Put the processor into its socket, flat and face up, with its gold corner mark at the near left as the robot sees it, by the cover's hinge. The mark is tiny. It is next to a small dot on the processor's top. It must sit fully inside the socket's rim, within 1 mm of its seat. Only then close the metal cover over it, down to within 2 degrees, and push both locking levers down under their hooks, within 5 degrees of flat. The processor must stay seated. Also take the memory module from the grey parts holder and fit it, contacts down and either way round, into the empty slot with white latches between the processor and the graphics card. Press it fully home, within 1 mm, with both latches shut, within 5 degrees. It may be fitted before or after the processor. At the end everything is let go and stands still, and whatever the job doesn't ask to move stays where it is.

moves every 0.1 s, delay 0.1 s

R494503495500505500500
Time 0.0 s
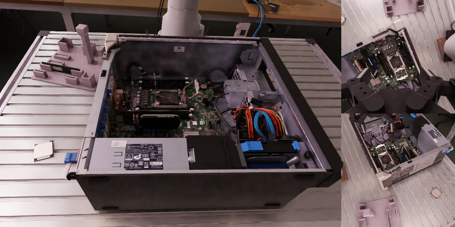C549 R485549378501600500536499593085e528469488

R488505490500510500500
R474512476500520500500
R464516466501529500500
R457521459501534500500
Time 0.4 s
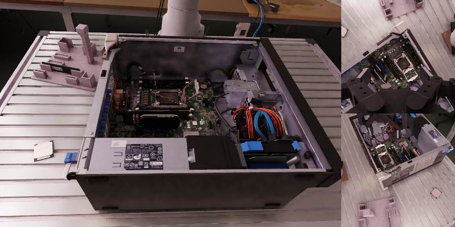C549 R477552372501600500557500582085e526466480

R456522458501535500500
R457521458500535500500
R457522459501536500500
R458523460501535500500
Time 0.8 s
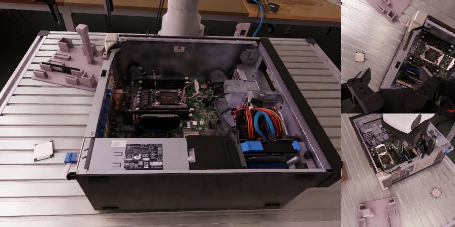C549 R456563353501600500594499535085e514462452

R459524462501534501500
R467520469500527501500
R474516475500521501500
R483511483500516500500
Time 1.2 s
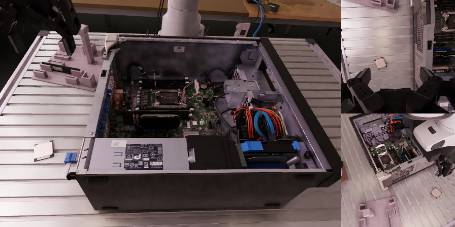C549 R443572341501600500600499497085e503465436

R485509487501512500500
R480519483501519500500
R473528477500528500500
R471543474500534500500
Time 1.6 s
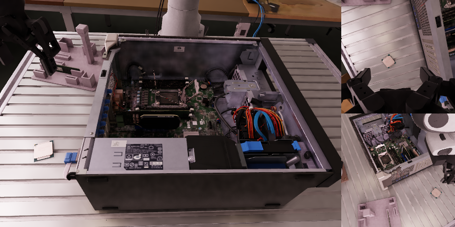C549 R434580333501600500593499463085e495471425

R475549476501538500500
R483552482501537501500
R488553486500535501500
R494547494500529500500
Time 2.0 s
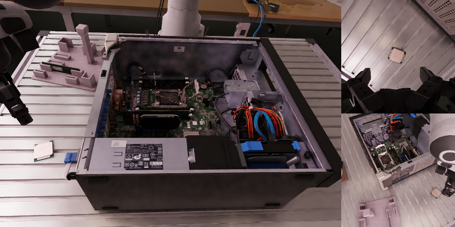C549 R426599326500600500564500423085e487480413

R497540497500524500500
R499525498500516500500e508513481
R500516498500509501500e513509483
R501506498500504501500
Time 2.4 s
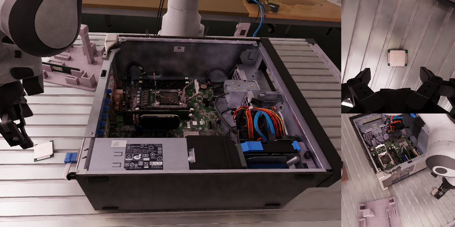C549 R425614326500600500537500407085e486487405

hold
R497500501
hold
hold
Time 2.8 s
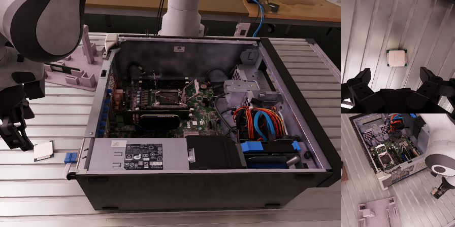C549 R425614325500600500535500406085e488488402

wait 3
R501507500500500500493
R502514499500500500493
R503524499500500500484
R503529498499500500488e507516482
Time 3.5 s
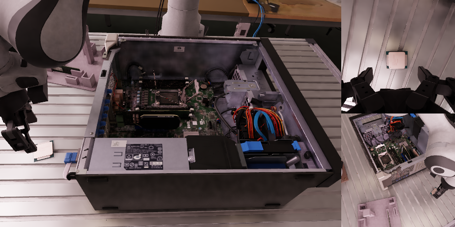C549 R426618325500600501536501407077e488490401

R501523498499500499489e511515482
R500515497
R500510498
R498511502
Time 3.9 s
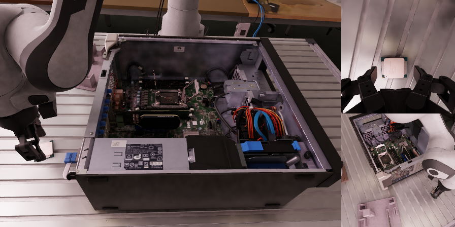C549 R427627325500600500536500407064e491495395

R499512500e509509489
R500510498e512510488
R501504498
hold
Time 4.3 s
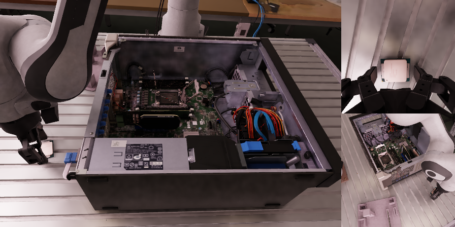C549 R427632325500600500536500407064e492498392

R497499502
hold
hold
hold
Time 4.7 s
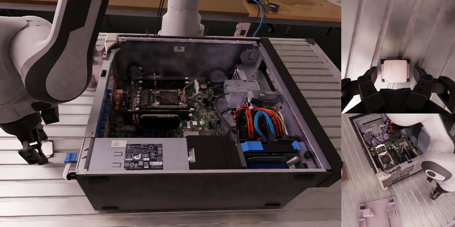C549 R427632325500600500536500407064e493499391

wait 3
R500499500
R500498500
R500498500
Re506501497
R500500501500500501470e506501497
R500501500500500501470
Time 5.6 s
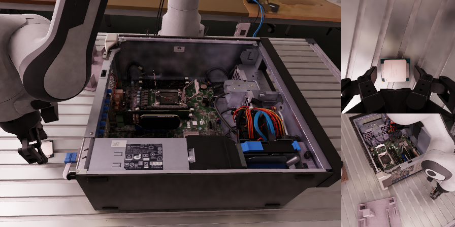C549 R427631325500600500536500407061e493498391

R500501500500501500473
R498500500500501500482
R499502501500500500486
R501501499500499500486
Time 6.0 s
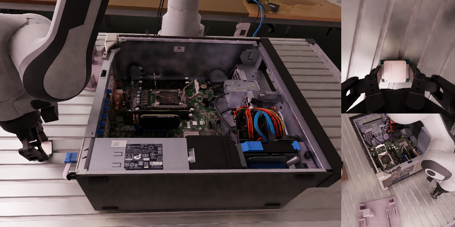C549 R427631325500600500535500406048e494498391

R501501499500500500486
hold
hold
hold
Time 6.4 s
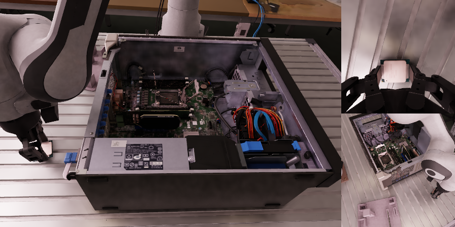C549 R427631325500600500535500406048e494498391

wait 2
R500500500
R500491500
R500482500e513493501
R500471500e516488504
R501466500500498500490
R501465502500484500490
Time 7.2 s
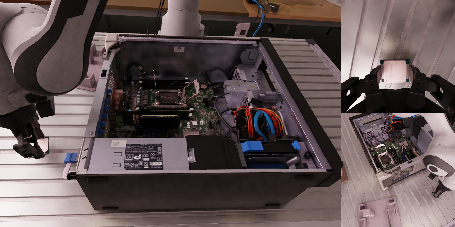C549 R427624324500600500536500407048e498496392

R499464505501471500490
R500453504500461499490
R500445502500453499490
R503444505500451499490
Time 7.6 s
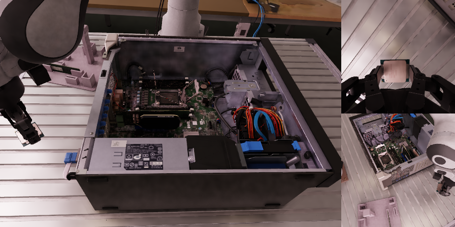C549 R427608324499600500575501434048e498487399

R507449508500451499490
R515457511500451500490
R520461514500451500490
R527466519500451500490
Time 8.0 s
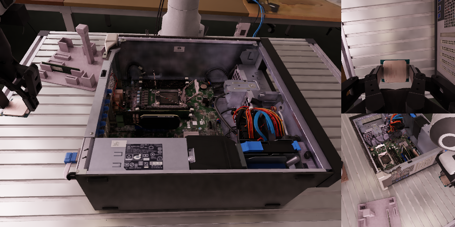C549 R431588326500600500600500504048e499477412

R531469522500451499490
R536475526500451500490
R540477527500452500490
R543482529500452500490
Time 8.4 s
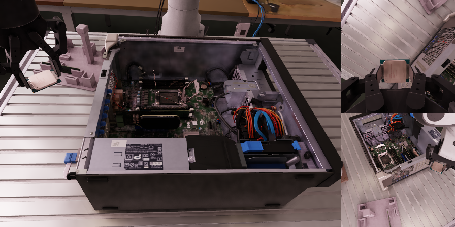C549 R445577334500600500570500572048e503468428

R543484529500451500490
R543488530500451500490
R543491530499451500490
R544495531499451500490
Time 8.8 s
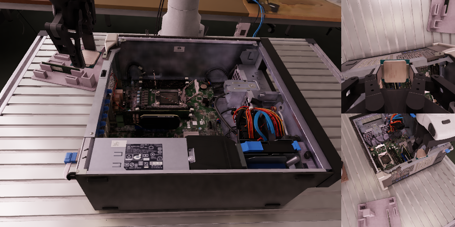C549 R467571346500600501492499600048e508463448

R543498530499451500490
R544501530500451500490
R543503530500451500490
R543507531500451500490
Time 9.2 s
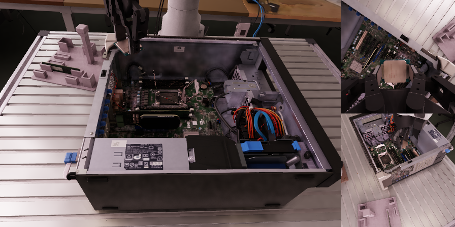C549 R483572356500600501432499574048e509462463

R543510531499452500490
R538521527499457499490e496506526
R533531523499462499490e496503513
R520543515500476500490
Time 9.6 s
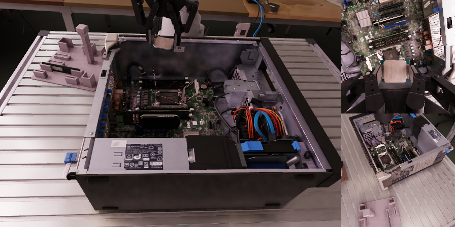C549 R502580369500600501400500507048e507464473

R513547508499487500490
R502551502499494500490
R499551500
R499545499
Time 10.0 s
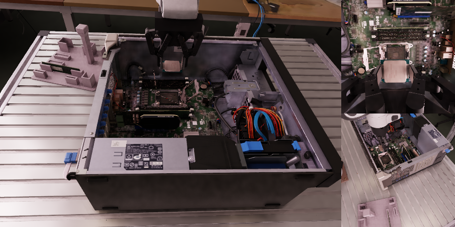C549 R505599371500600500400500496048e508463462

R501539499
R501531499
R500528500
R500521499
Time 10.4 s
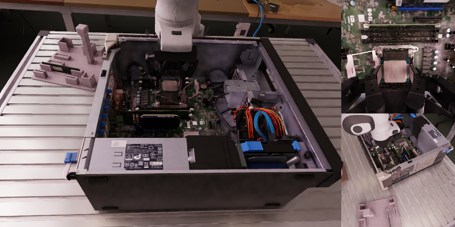C549 R505615371500600500400500496048e511463442

R500515499
R501506499
R501500499
R501498500
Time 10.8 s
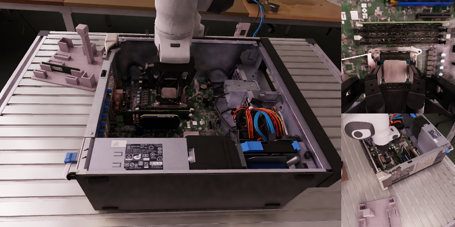C549 R505621371500600500400500496048e513465433

R501498500
R501498501
R501498501
hold
hold
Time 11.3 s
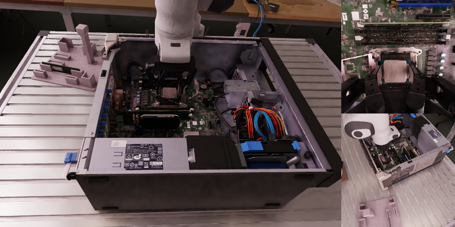C549 R505620371500600500400500495048e513465434

hold
hold
R499502498
R498505495
R498507495
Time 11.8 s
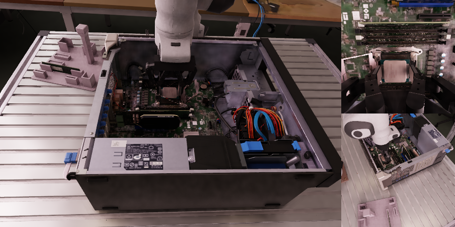C549 R505620371500600500400500495048e514465433

R499509496500499501490
R500506499
R500504499
R500503499
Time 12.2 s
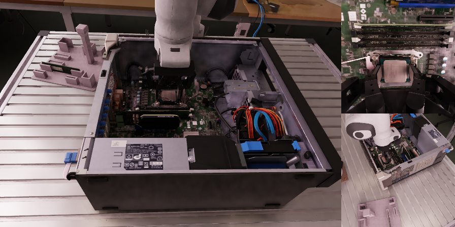C549 R505623370500600500400500494048e515466430

R500503499
R499503499
R499502499
R499502499
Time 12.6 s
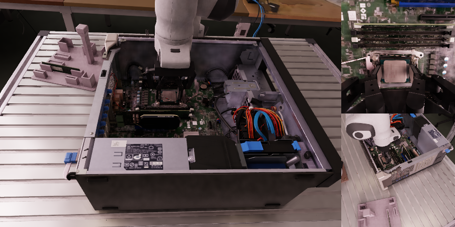C549 R505623370500600500400500494048e515466429

R500502499
R500502499
hold
hold
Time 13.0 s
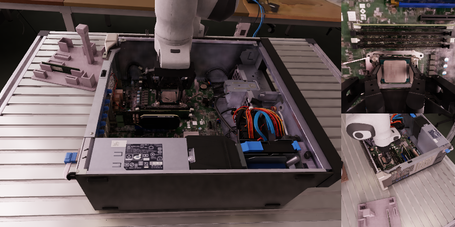C549 R505624370500600500400500494048e515466429

hold
R499501500500500500514
R499501500500500500510
R500501500500500500510
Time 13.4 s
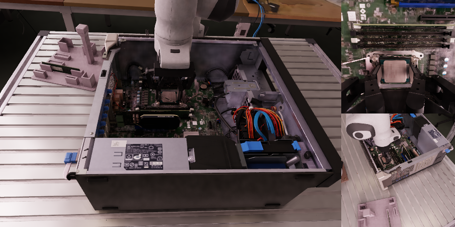C549 R505624370500600500400500494052e515466428

R500499499
R501496499
R501494499
R501489500
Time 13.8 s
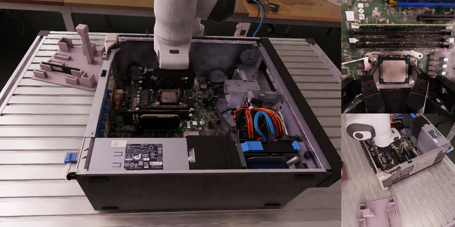C549 R505623370500600499400500494058e515466430

R500486502
R499486502
R500489502
R500495502
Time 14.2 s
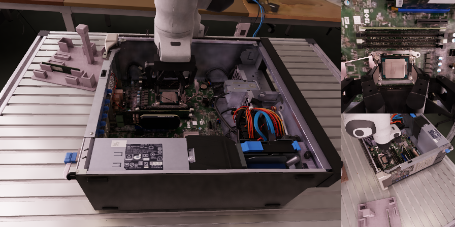C549 R505619369500600499400500494058e513464435

R499498502
R499500502
R499500502
R499500502
R499500502
hold
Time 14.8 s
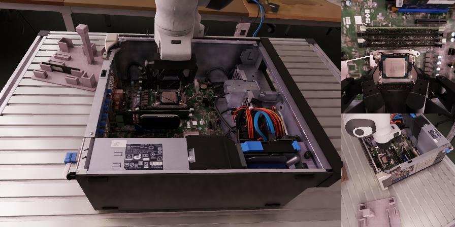C549 R505618370500600500400500494058e512464436

hold
hold
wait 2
R501491500
R502482501
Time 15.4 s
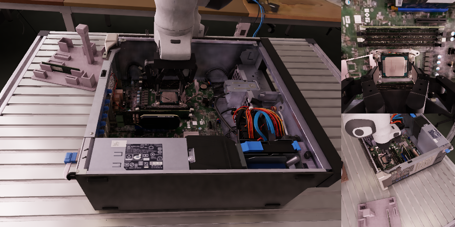C549 R505617370500600500400500494058e512464438

R511470502500501500492
R519465503501501500492
R534472503501500500480
R541481502500500500485
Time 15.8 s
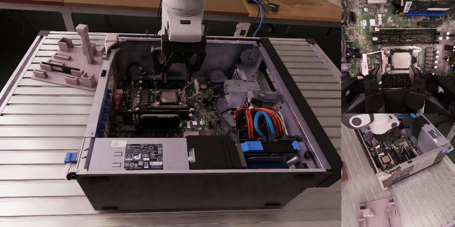C549 R511606370500600500400500495048e509462452

R539495501500500500479
R531501501501501500488
R515514500501501500490
R507524499
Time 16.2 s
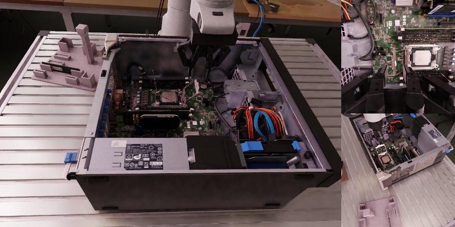C549 R525603371500600500400500495027e510462455

R500525498
R497516498
R490501498499500499494
R485494498500500499494
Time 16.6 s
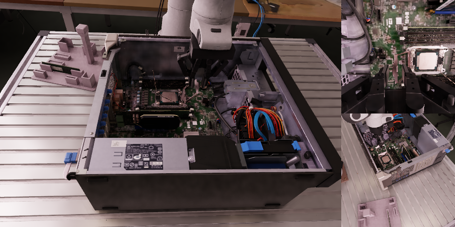C549 R524611371500600500400500495024e513462447

R484492499500500500493
R486493500
R489495499
R489497500
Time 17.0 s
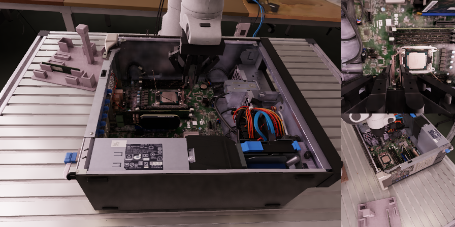C549 R518608371500600500400500496016e511462450

R487498499
R486499499
R485501499
R485503499
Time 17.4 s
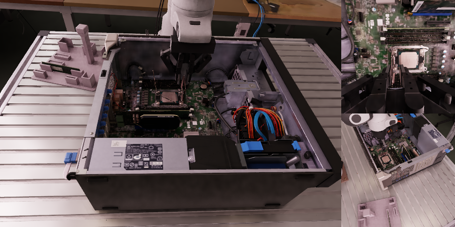C549 R513607371500600500400500496016e510462451

R485506498
R486508498
R488509498500499500506
R490508498500499500506
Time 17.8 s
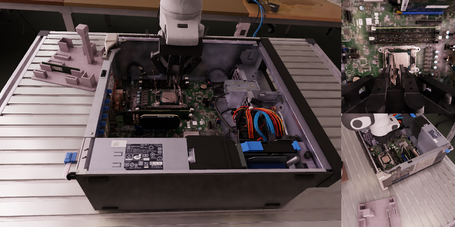C549 R507610371500600500400500495018e510462447

R490510497500500500507
R489513497
R490515498500500500505
R492514498
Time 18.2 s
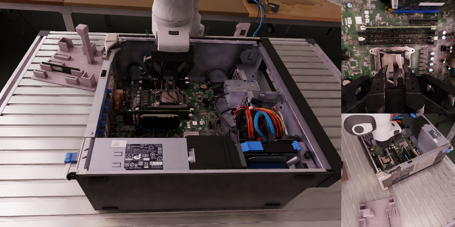C549 R503614370500600500400500495025e510463442

R494514498
R493515498
R491511498
R489505497
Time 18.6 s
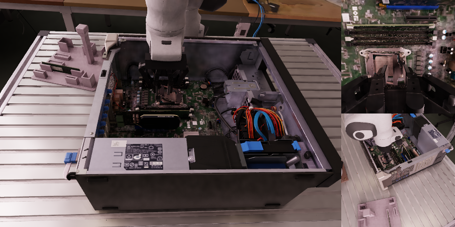C549 R500619370500600500400500495028e512464435

R487494498
R485489500
R483479501500500500480
R481474501500500500480
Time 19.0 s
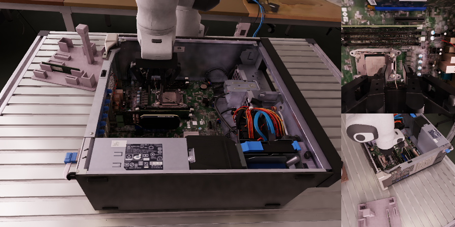C549 R494617370500600500400500495026e510464437

R485479502500500500476
R490486502500500500485
R497496501501500500493
hold
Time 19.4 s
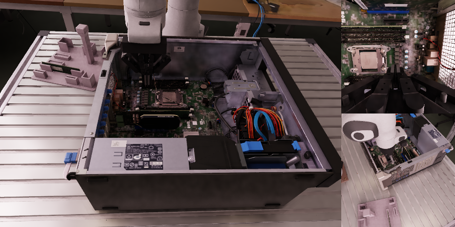C549 R489609371500600500400500495001e507463447

hold
hold
hold
R499501507
R499501515
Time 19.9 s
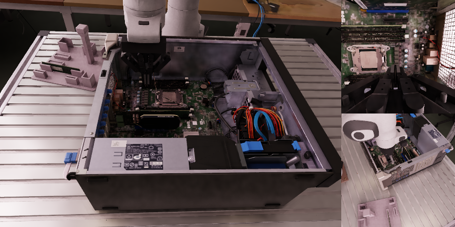C549 R489609371500600500400500495001e507463449

R502499522
R506497522
R510497513
R512499506
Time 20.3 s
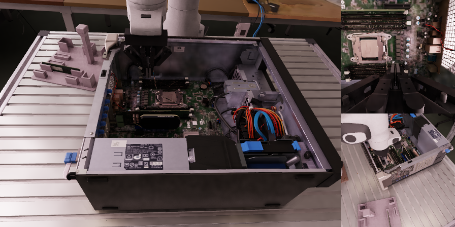C549 R490609378500600500400500495001e506462455

R519501502
R526503503
R528509504
R525513503
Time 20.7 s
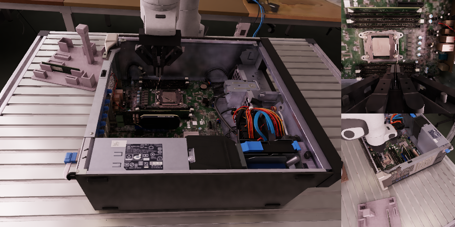C549 R498609379500600500400500495001e507462455

R520518502
R518520500
R512518500
R509516501
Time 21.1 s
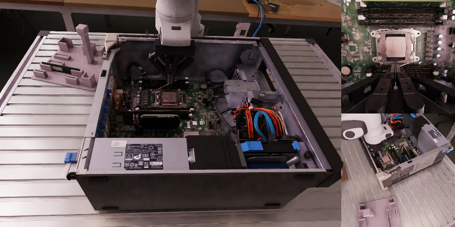C549 R506616380500600501400500495001e509462447

R505512501
R504510502
R502506502
R502504501
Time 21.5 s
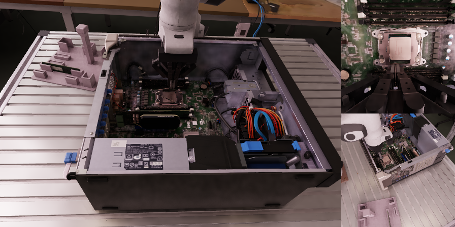C549 R507621380500600500400500495001e511463440

R501503501
R501504501
R501504501
R501504501
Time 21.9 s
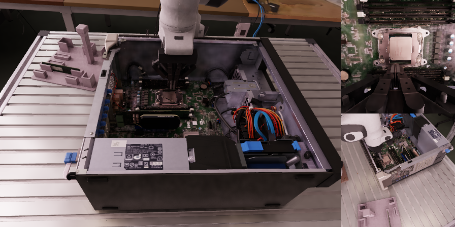C549 R507621380500600500400500495001e512464438

R501503501
R501503501
R501503501
R501503501
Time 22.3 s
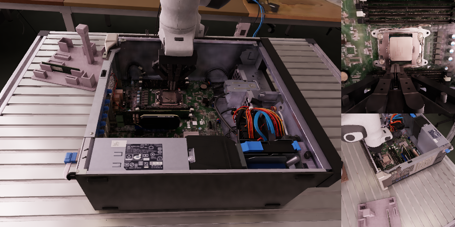C549 R507622380500600500400500495001e512464437

R501503501
R501504501
R501503501
R501503501
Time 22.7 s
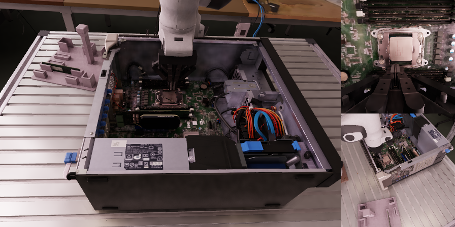C549 R507622380500600500400500496001e512464437

R500496499
R500489497
R499475491
R497465486
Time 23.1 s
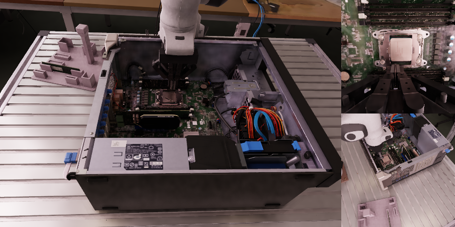C549 R508619379500600500400500495001e511463440

R494470475
R494481467
R495500465
R496509469
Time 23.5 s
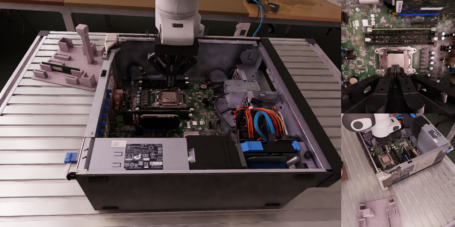C549 R505609368500600500400500495001e509462447

R494513482
R494511491
R494512498
R493514498
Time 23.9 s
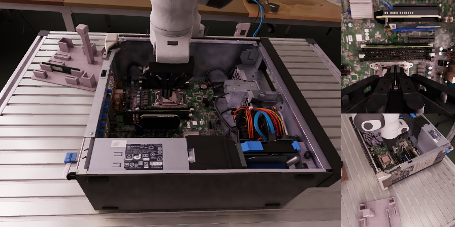C549 R503613361500600501400500495001e513464435

R493516498
R495515498
R497512498
R498509498
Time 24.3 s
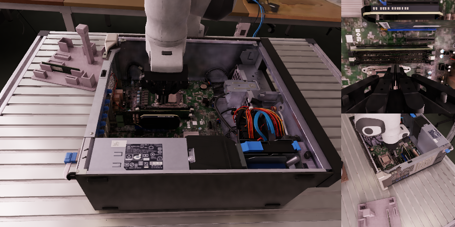C549 R501619361500600501400500495001e515466429

R499506498
R500504499
R500504499
R500503499
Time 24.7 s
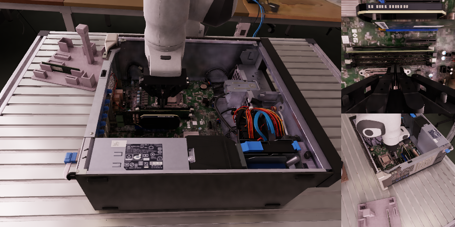C549 R500621361500600500400500495001e515467426

R500504500
R500504501
R500504501
R501503500
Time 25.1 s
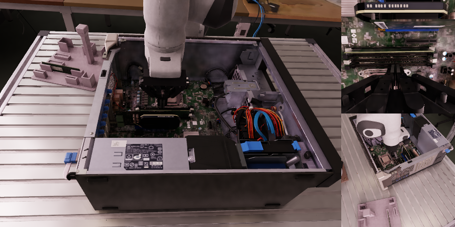C549 R500622361500600501400500495001e516468425

R501502499
R501503499
R501503499
R501504499
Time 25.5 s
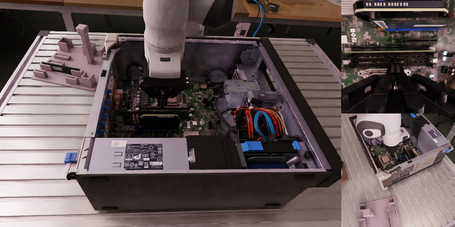C549 R500622361500600501400500495001e516468425

R501504499
R501504499
R501504499
R501504499
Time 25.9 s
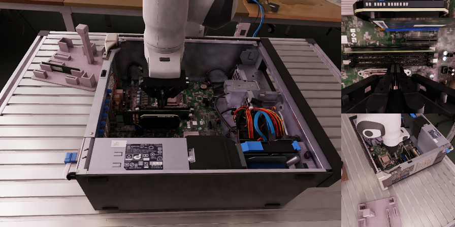C549 R500622361500600501400500495001e515468425

R501504499
R501504499
R501504499
R501504499
R501504499
R501504499
R501504499
R501504499
R501504499
R501495499
R501487499
R499466499499503500499
R497450501500507500499
R494438503500511500514
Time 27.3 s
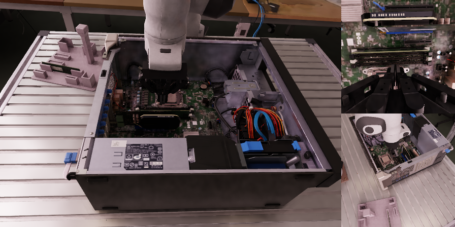C549 R500611360500600499400500500001e512465437

R493437502501513500506
R490438502501515501511
R489438503501516501506
R478448508500519501509
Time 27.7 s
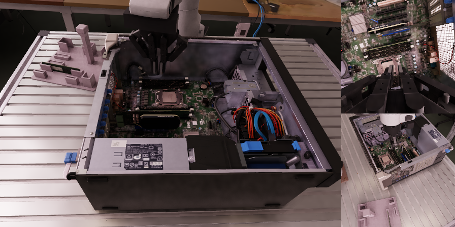C549 R496584360500600500403500523013e506463462

R468457513500522500505
R452476518501526501510
R447485520501528501506
R442495524501528500509
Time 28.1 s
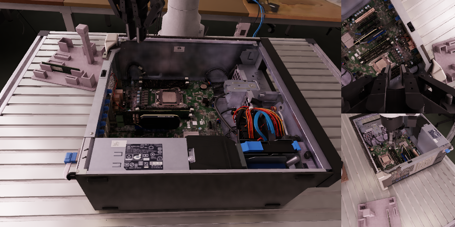C549 R481572366500600500416500554020e506464474

R442497525500528500505
R444498526500528501508
R444499526500528501505
R445503528501528500508
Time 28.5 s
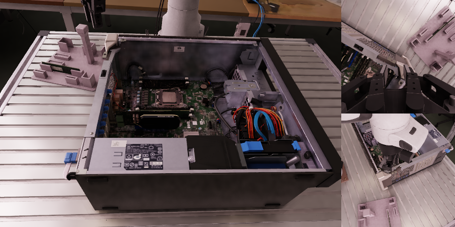C549 R457570377500600500446500584031e508464476

R444504530500528500505
R447506531500528501509
R448507532500528501500
R452516529501525500507
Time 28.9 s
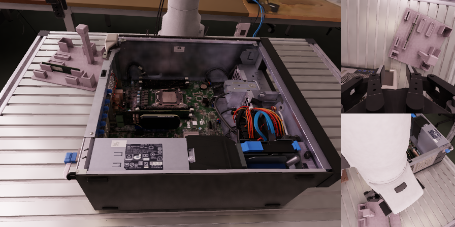C549 R433572390500600500487500599040e508464471

R456524526500523500500
R470538517500516500505
R480547511500510500500
R492554502500505500500
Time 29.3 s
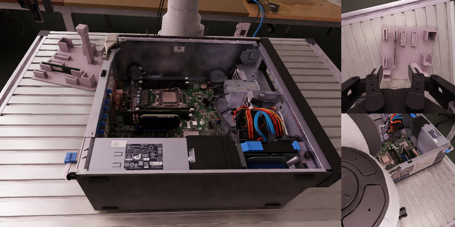C549 R418584401500600500517500599046e502463459

R496555499
R501548497
R500541498
R499526498
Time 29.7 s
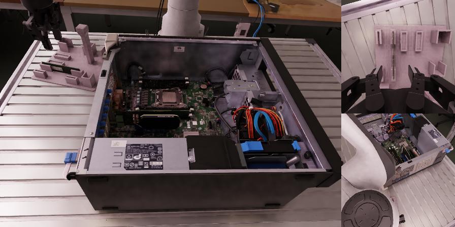C549 R416605401500600501519499598046e495466440

R499517498
R499505498
hold
hold
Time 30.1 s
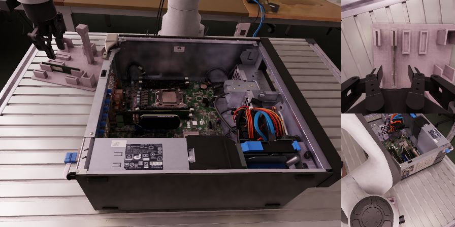C549 R416612401500600500519500598046e493468432

hold
R499506499500500500490
R498513499500501500490
R496520499500501500481
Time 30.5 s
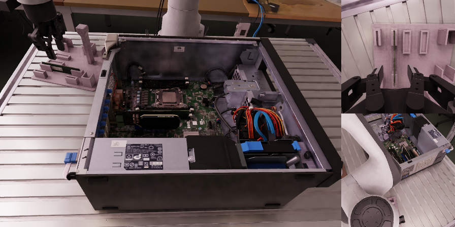C549 R416613401500600500520500598040e492469431

R496522498500501500488
R498520498499501500487
R499518499
R499515499
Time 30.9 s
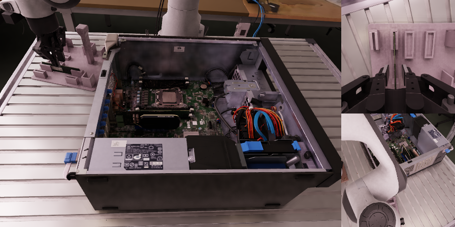C549 R415621401501600500521500598022e489473424

R499512499
R499506499
hold
hold
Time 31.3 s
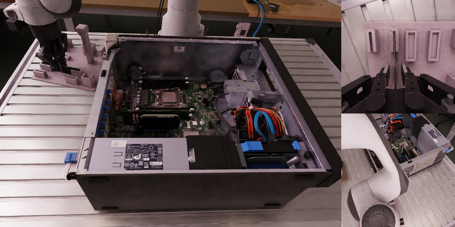C549 R415625400500600500521500598021e486476421

hold
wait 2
R500500500500500500479
R500500500500500500479
R500500500500500500482
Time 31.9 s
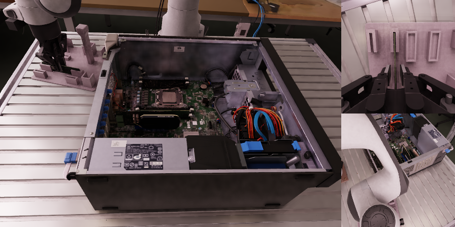C549 R415625400500600500521500598014e486475421

R500500500500500500491
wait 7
R500499500
hold
R500491500
R501484500
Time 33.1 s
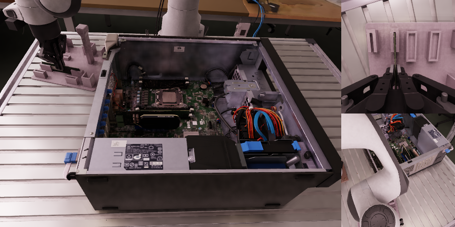C549 R415624400500600500521500598004e487474423

R501473500
R501469501
R501455501
R501444502
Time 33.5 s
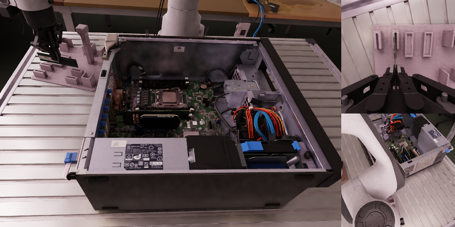C549 R415611400500600499521500598004e493469434

R502434501
R501434503
R505440498502499500497
R510444493
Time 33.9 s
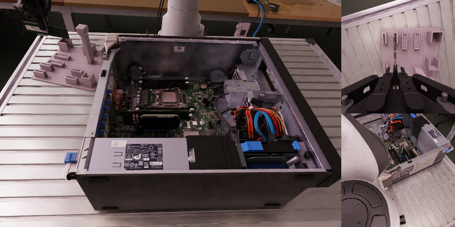C549 R416584400500600499520501598004e501463458

R525459484501498500497
R535470478501497501497
R547486471501497501497
R552493466501496500497
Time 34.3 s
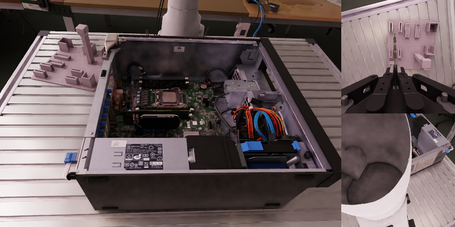C549 R427571392500600500516500599004e506463470

R555496465500496500497
R555496466500496500497
R556497469500496500497
R557499471500496500497
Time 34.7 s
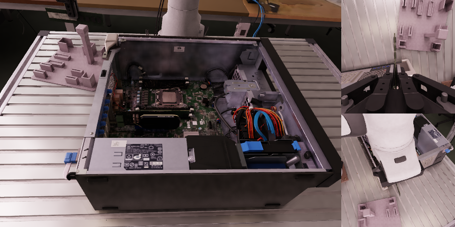C549 R450569378500600500509500600004e509464473

R557501473500496500497
R559503474500496500497
R559506475500496500497
R560507475500496500497
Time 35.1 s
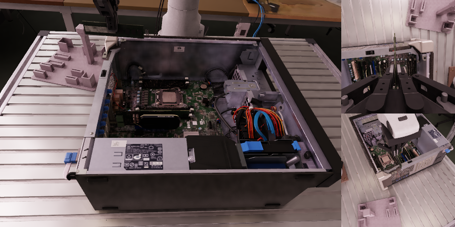C549 R478569365500600500501500600004e510463472

R556512477500496500497
R552517479500496500497
R537532485
R525543489500499499497
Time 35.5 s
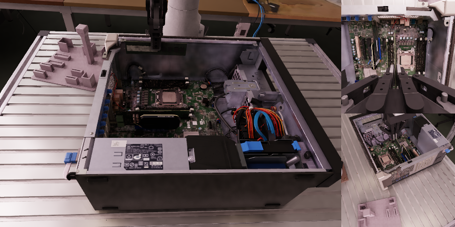C549 R497575358500600500496500600004e511463465

R510553494
R504555496
R500551498
R500546498
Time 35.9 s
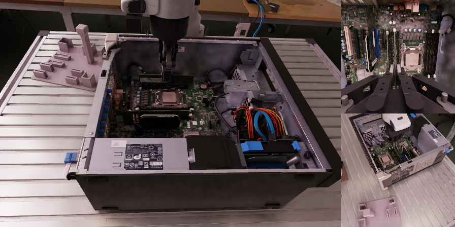C549 R502596356500600501495499600004e512462449

R500538498
R501534498
R500524499
R500516498
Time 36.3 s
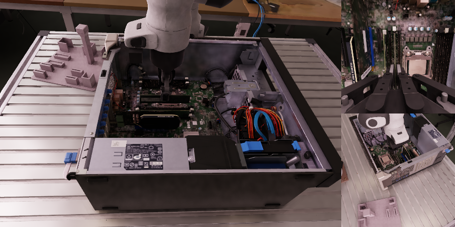C549 R502613356500600501495499600004e513465434

R501506498
R501502498
hold
hold
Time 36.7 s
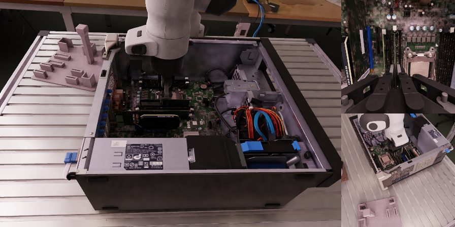C549 R502614356500600500495500600004e513466431

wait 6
R500503501
R500506501
R500507501
R500506501
R501505500
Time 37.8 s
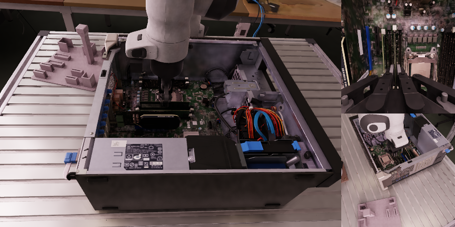C549 R502617356500600501495499600004e513466429

R501505500
R501505500
R500503500
R500503500
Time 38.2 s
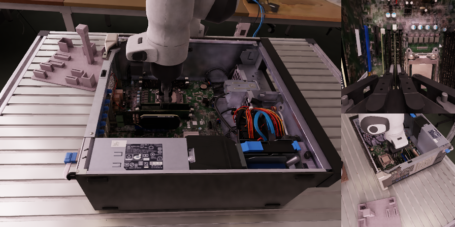C549 R502618356500600500495500600004e513467427

R500503500
R500504500
R500505501
R500505501
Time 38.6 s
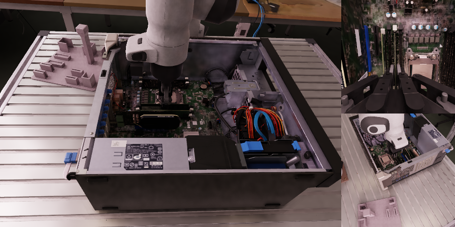C549 R502619356500600500495500600004e513467426

R500505501
R500504501
R500504501
R500504501
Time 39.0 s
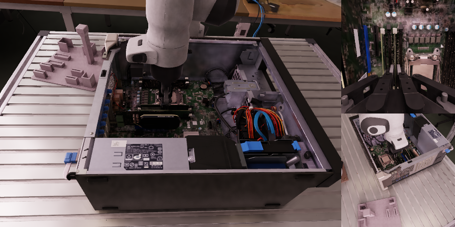C549 R502620356500600500495500600004e514468425

R500505501
R500506501
R500506501
R500507501
R500507501
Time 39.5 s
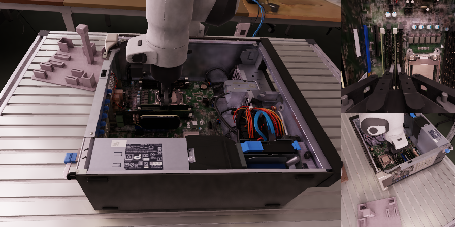C549 R502620356501600500495500600004e514468425

R500507501
R500507501
R500507501
R500507501
R500507501
R500507501
R500507501
R500507501
R500507501
R500507501
R500507501
R500507501
R500507501
R500504501500500501514
R500501501500500501510
R500501501500500501509
hold
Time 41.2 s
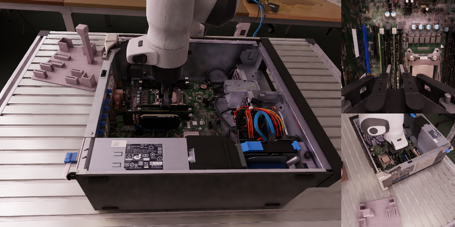C549 R502620356500600500496500600014e514468426

R500491499
R500483499
R501471501500500500508
R501467504501500500508
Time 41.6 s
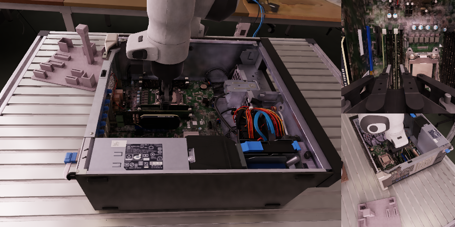C549 R502616356500600500496500600015e513466429

R503468506500500500524
R504470507500500500518
R505473508500499500533
R504474507501499500525
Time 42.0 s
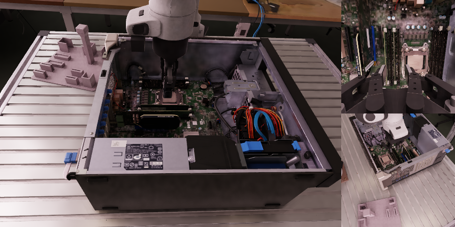C549 R503603357500600500495500600037e512463444

R504475507500500500534
R504475507500500501526
R503479506500500501527
R502484506501500501519
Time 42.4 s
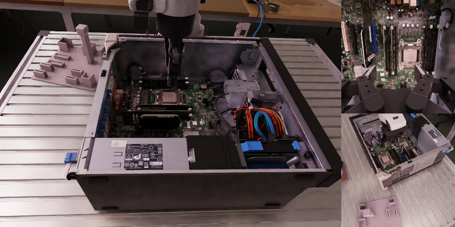C549 R505592359501600500495500600070e511462455

R500494503500500500511
R499498501
hold
hold
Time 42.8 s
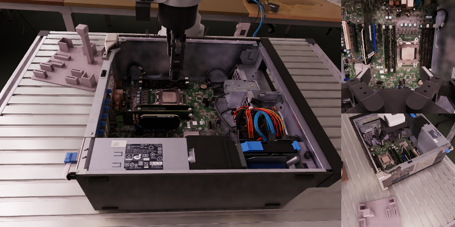C549 R506590360501600500495500600085e511462459

hold
hold
hold
hold
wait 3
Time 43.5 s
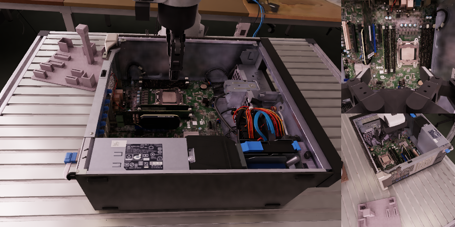C549 R506590360500600500495500600085e511462459

hold
hold
hold
hold
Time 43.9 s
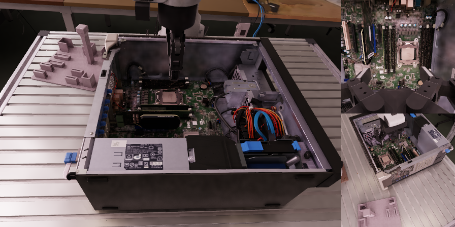C549 R506590360500600500495500600085e511462459

hold
hold
hold
hold
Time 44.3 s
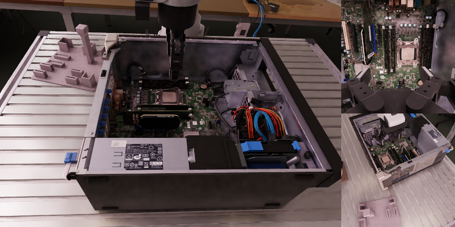C549 R506590360500600500495500600085e511462459

done
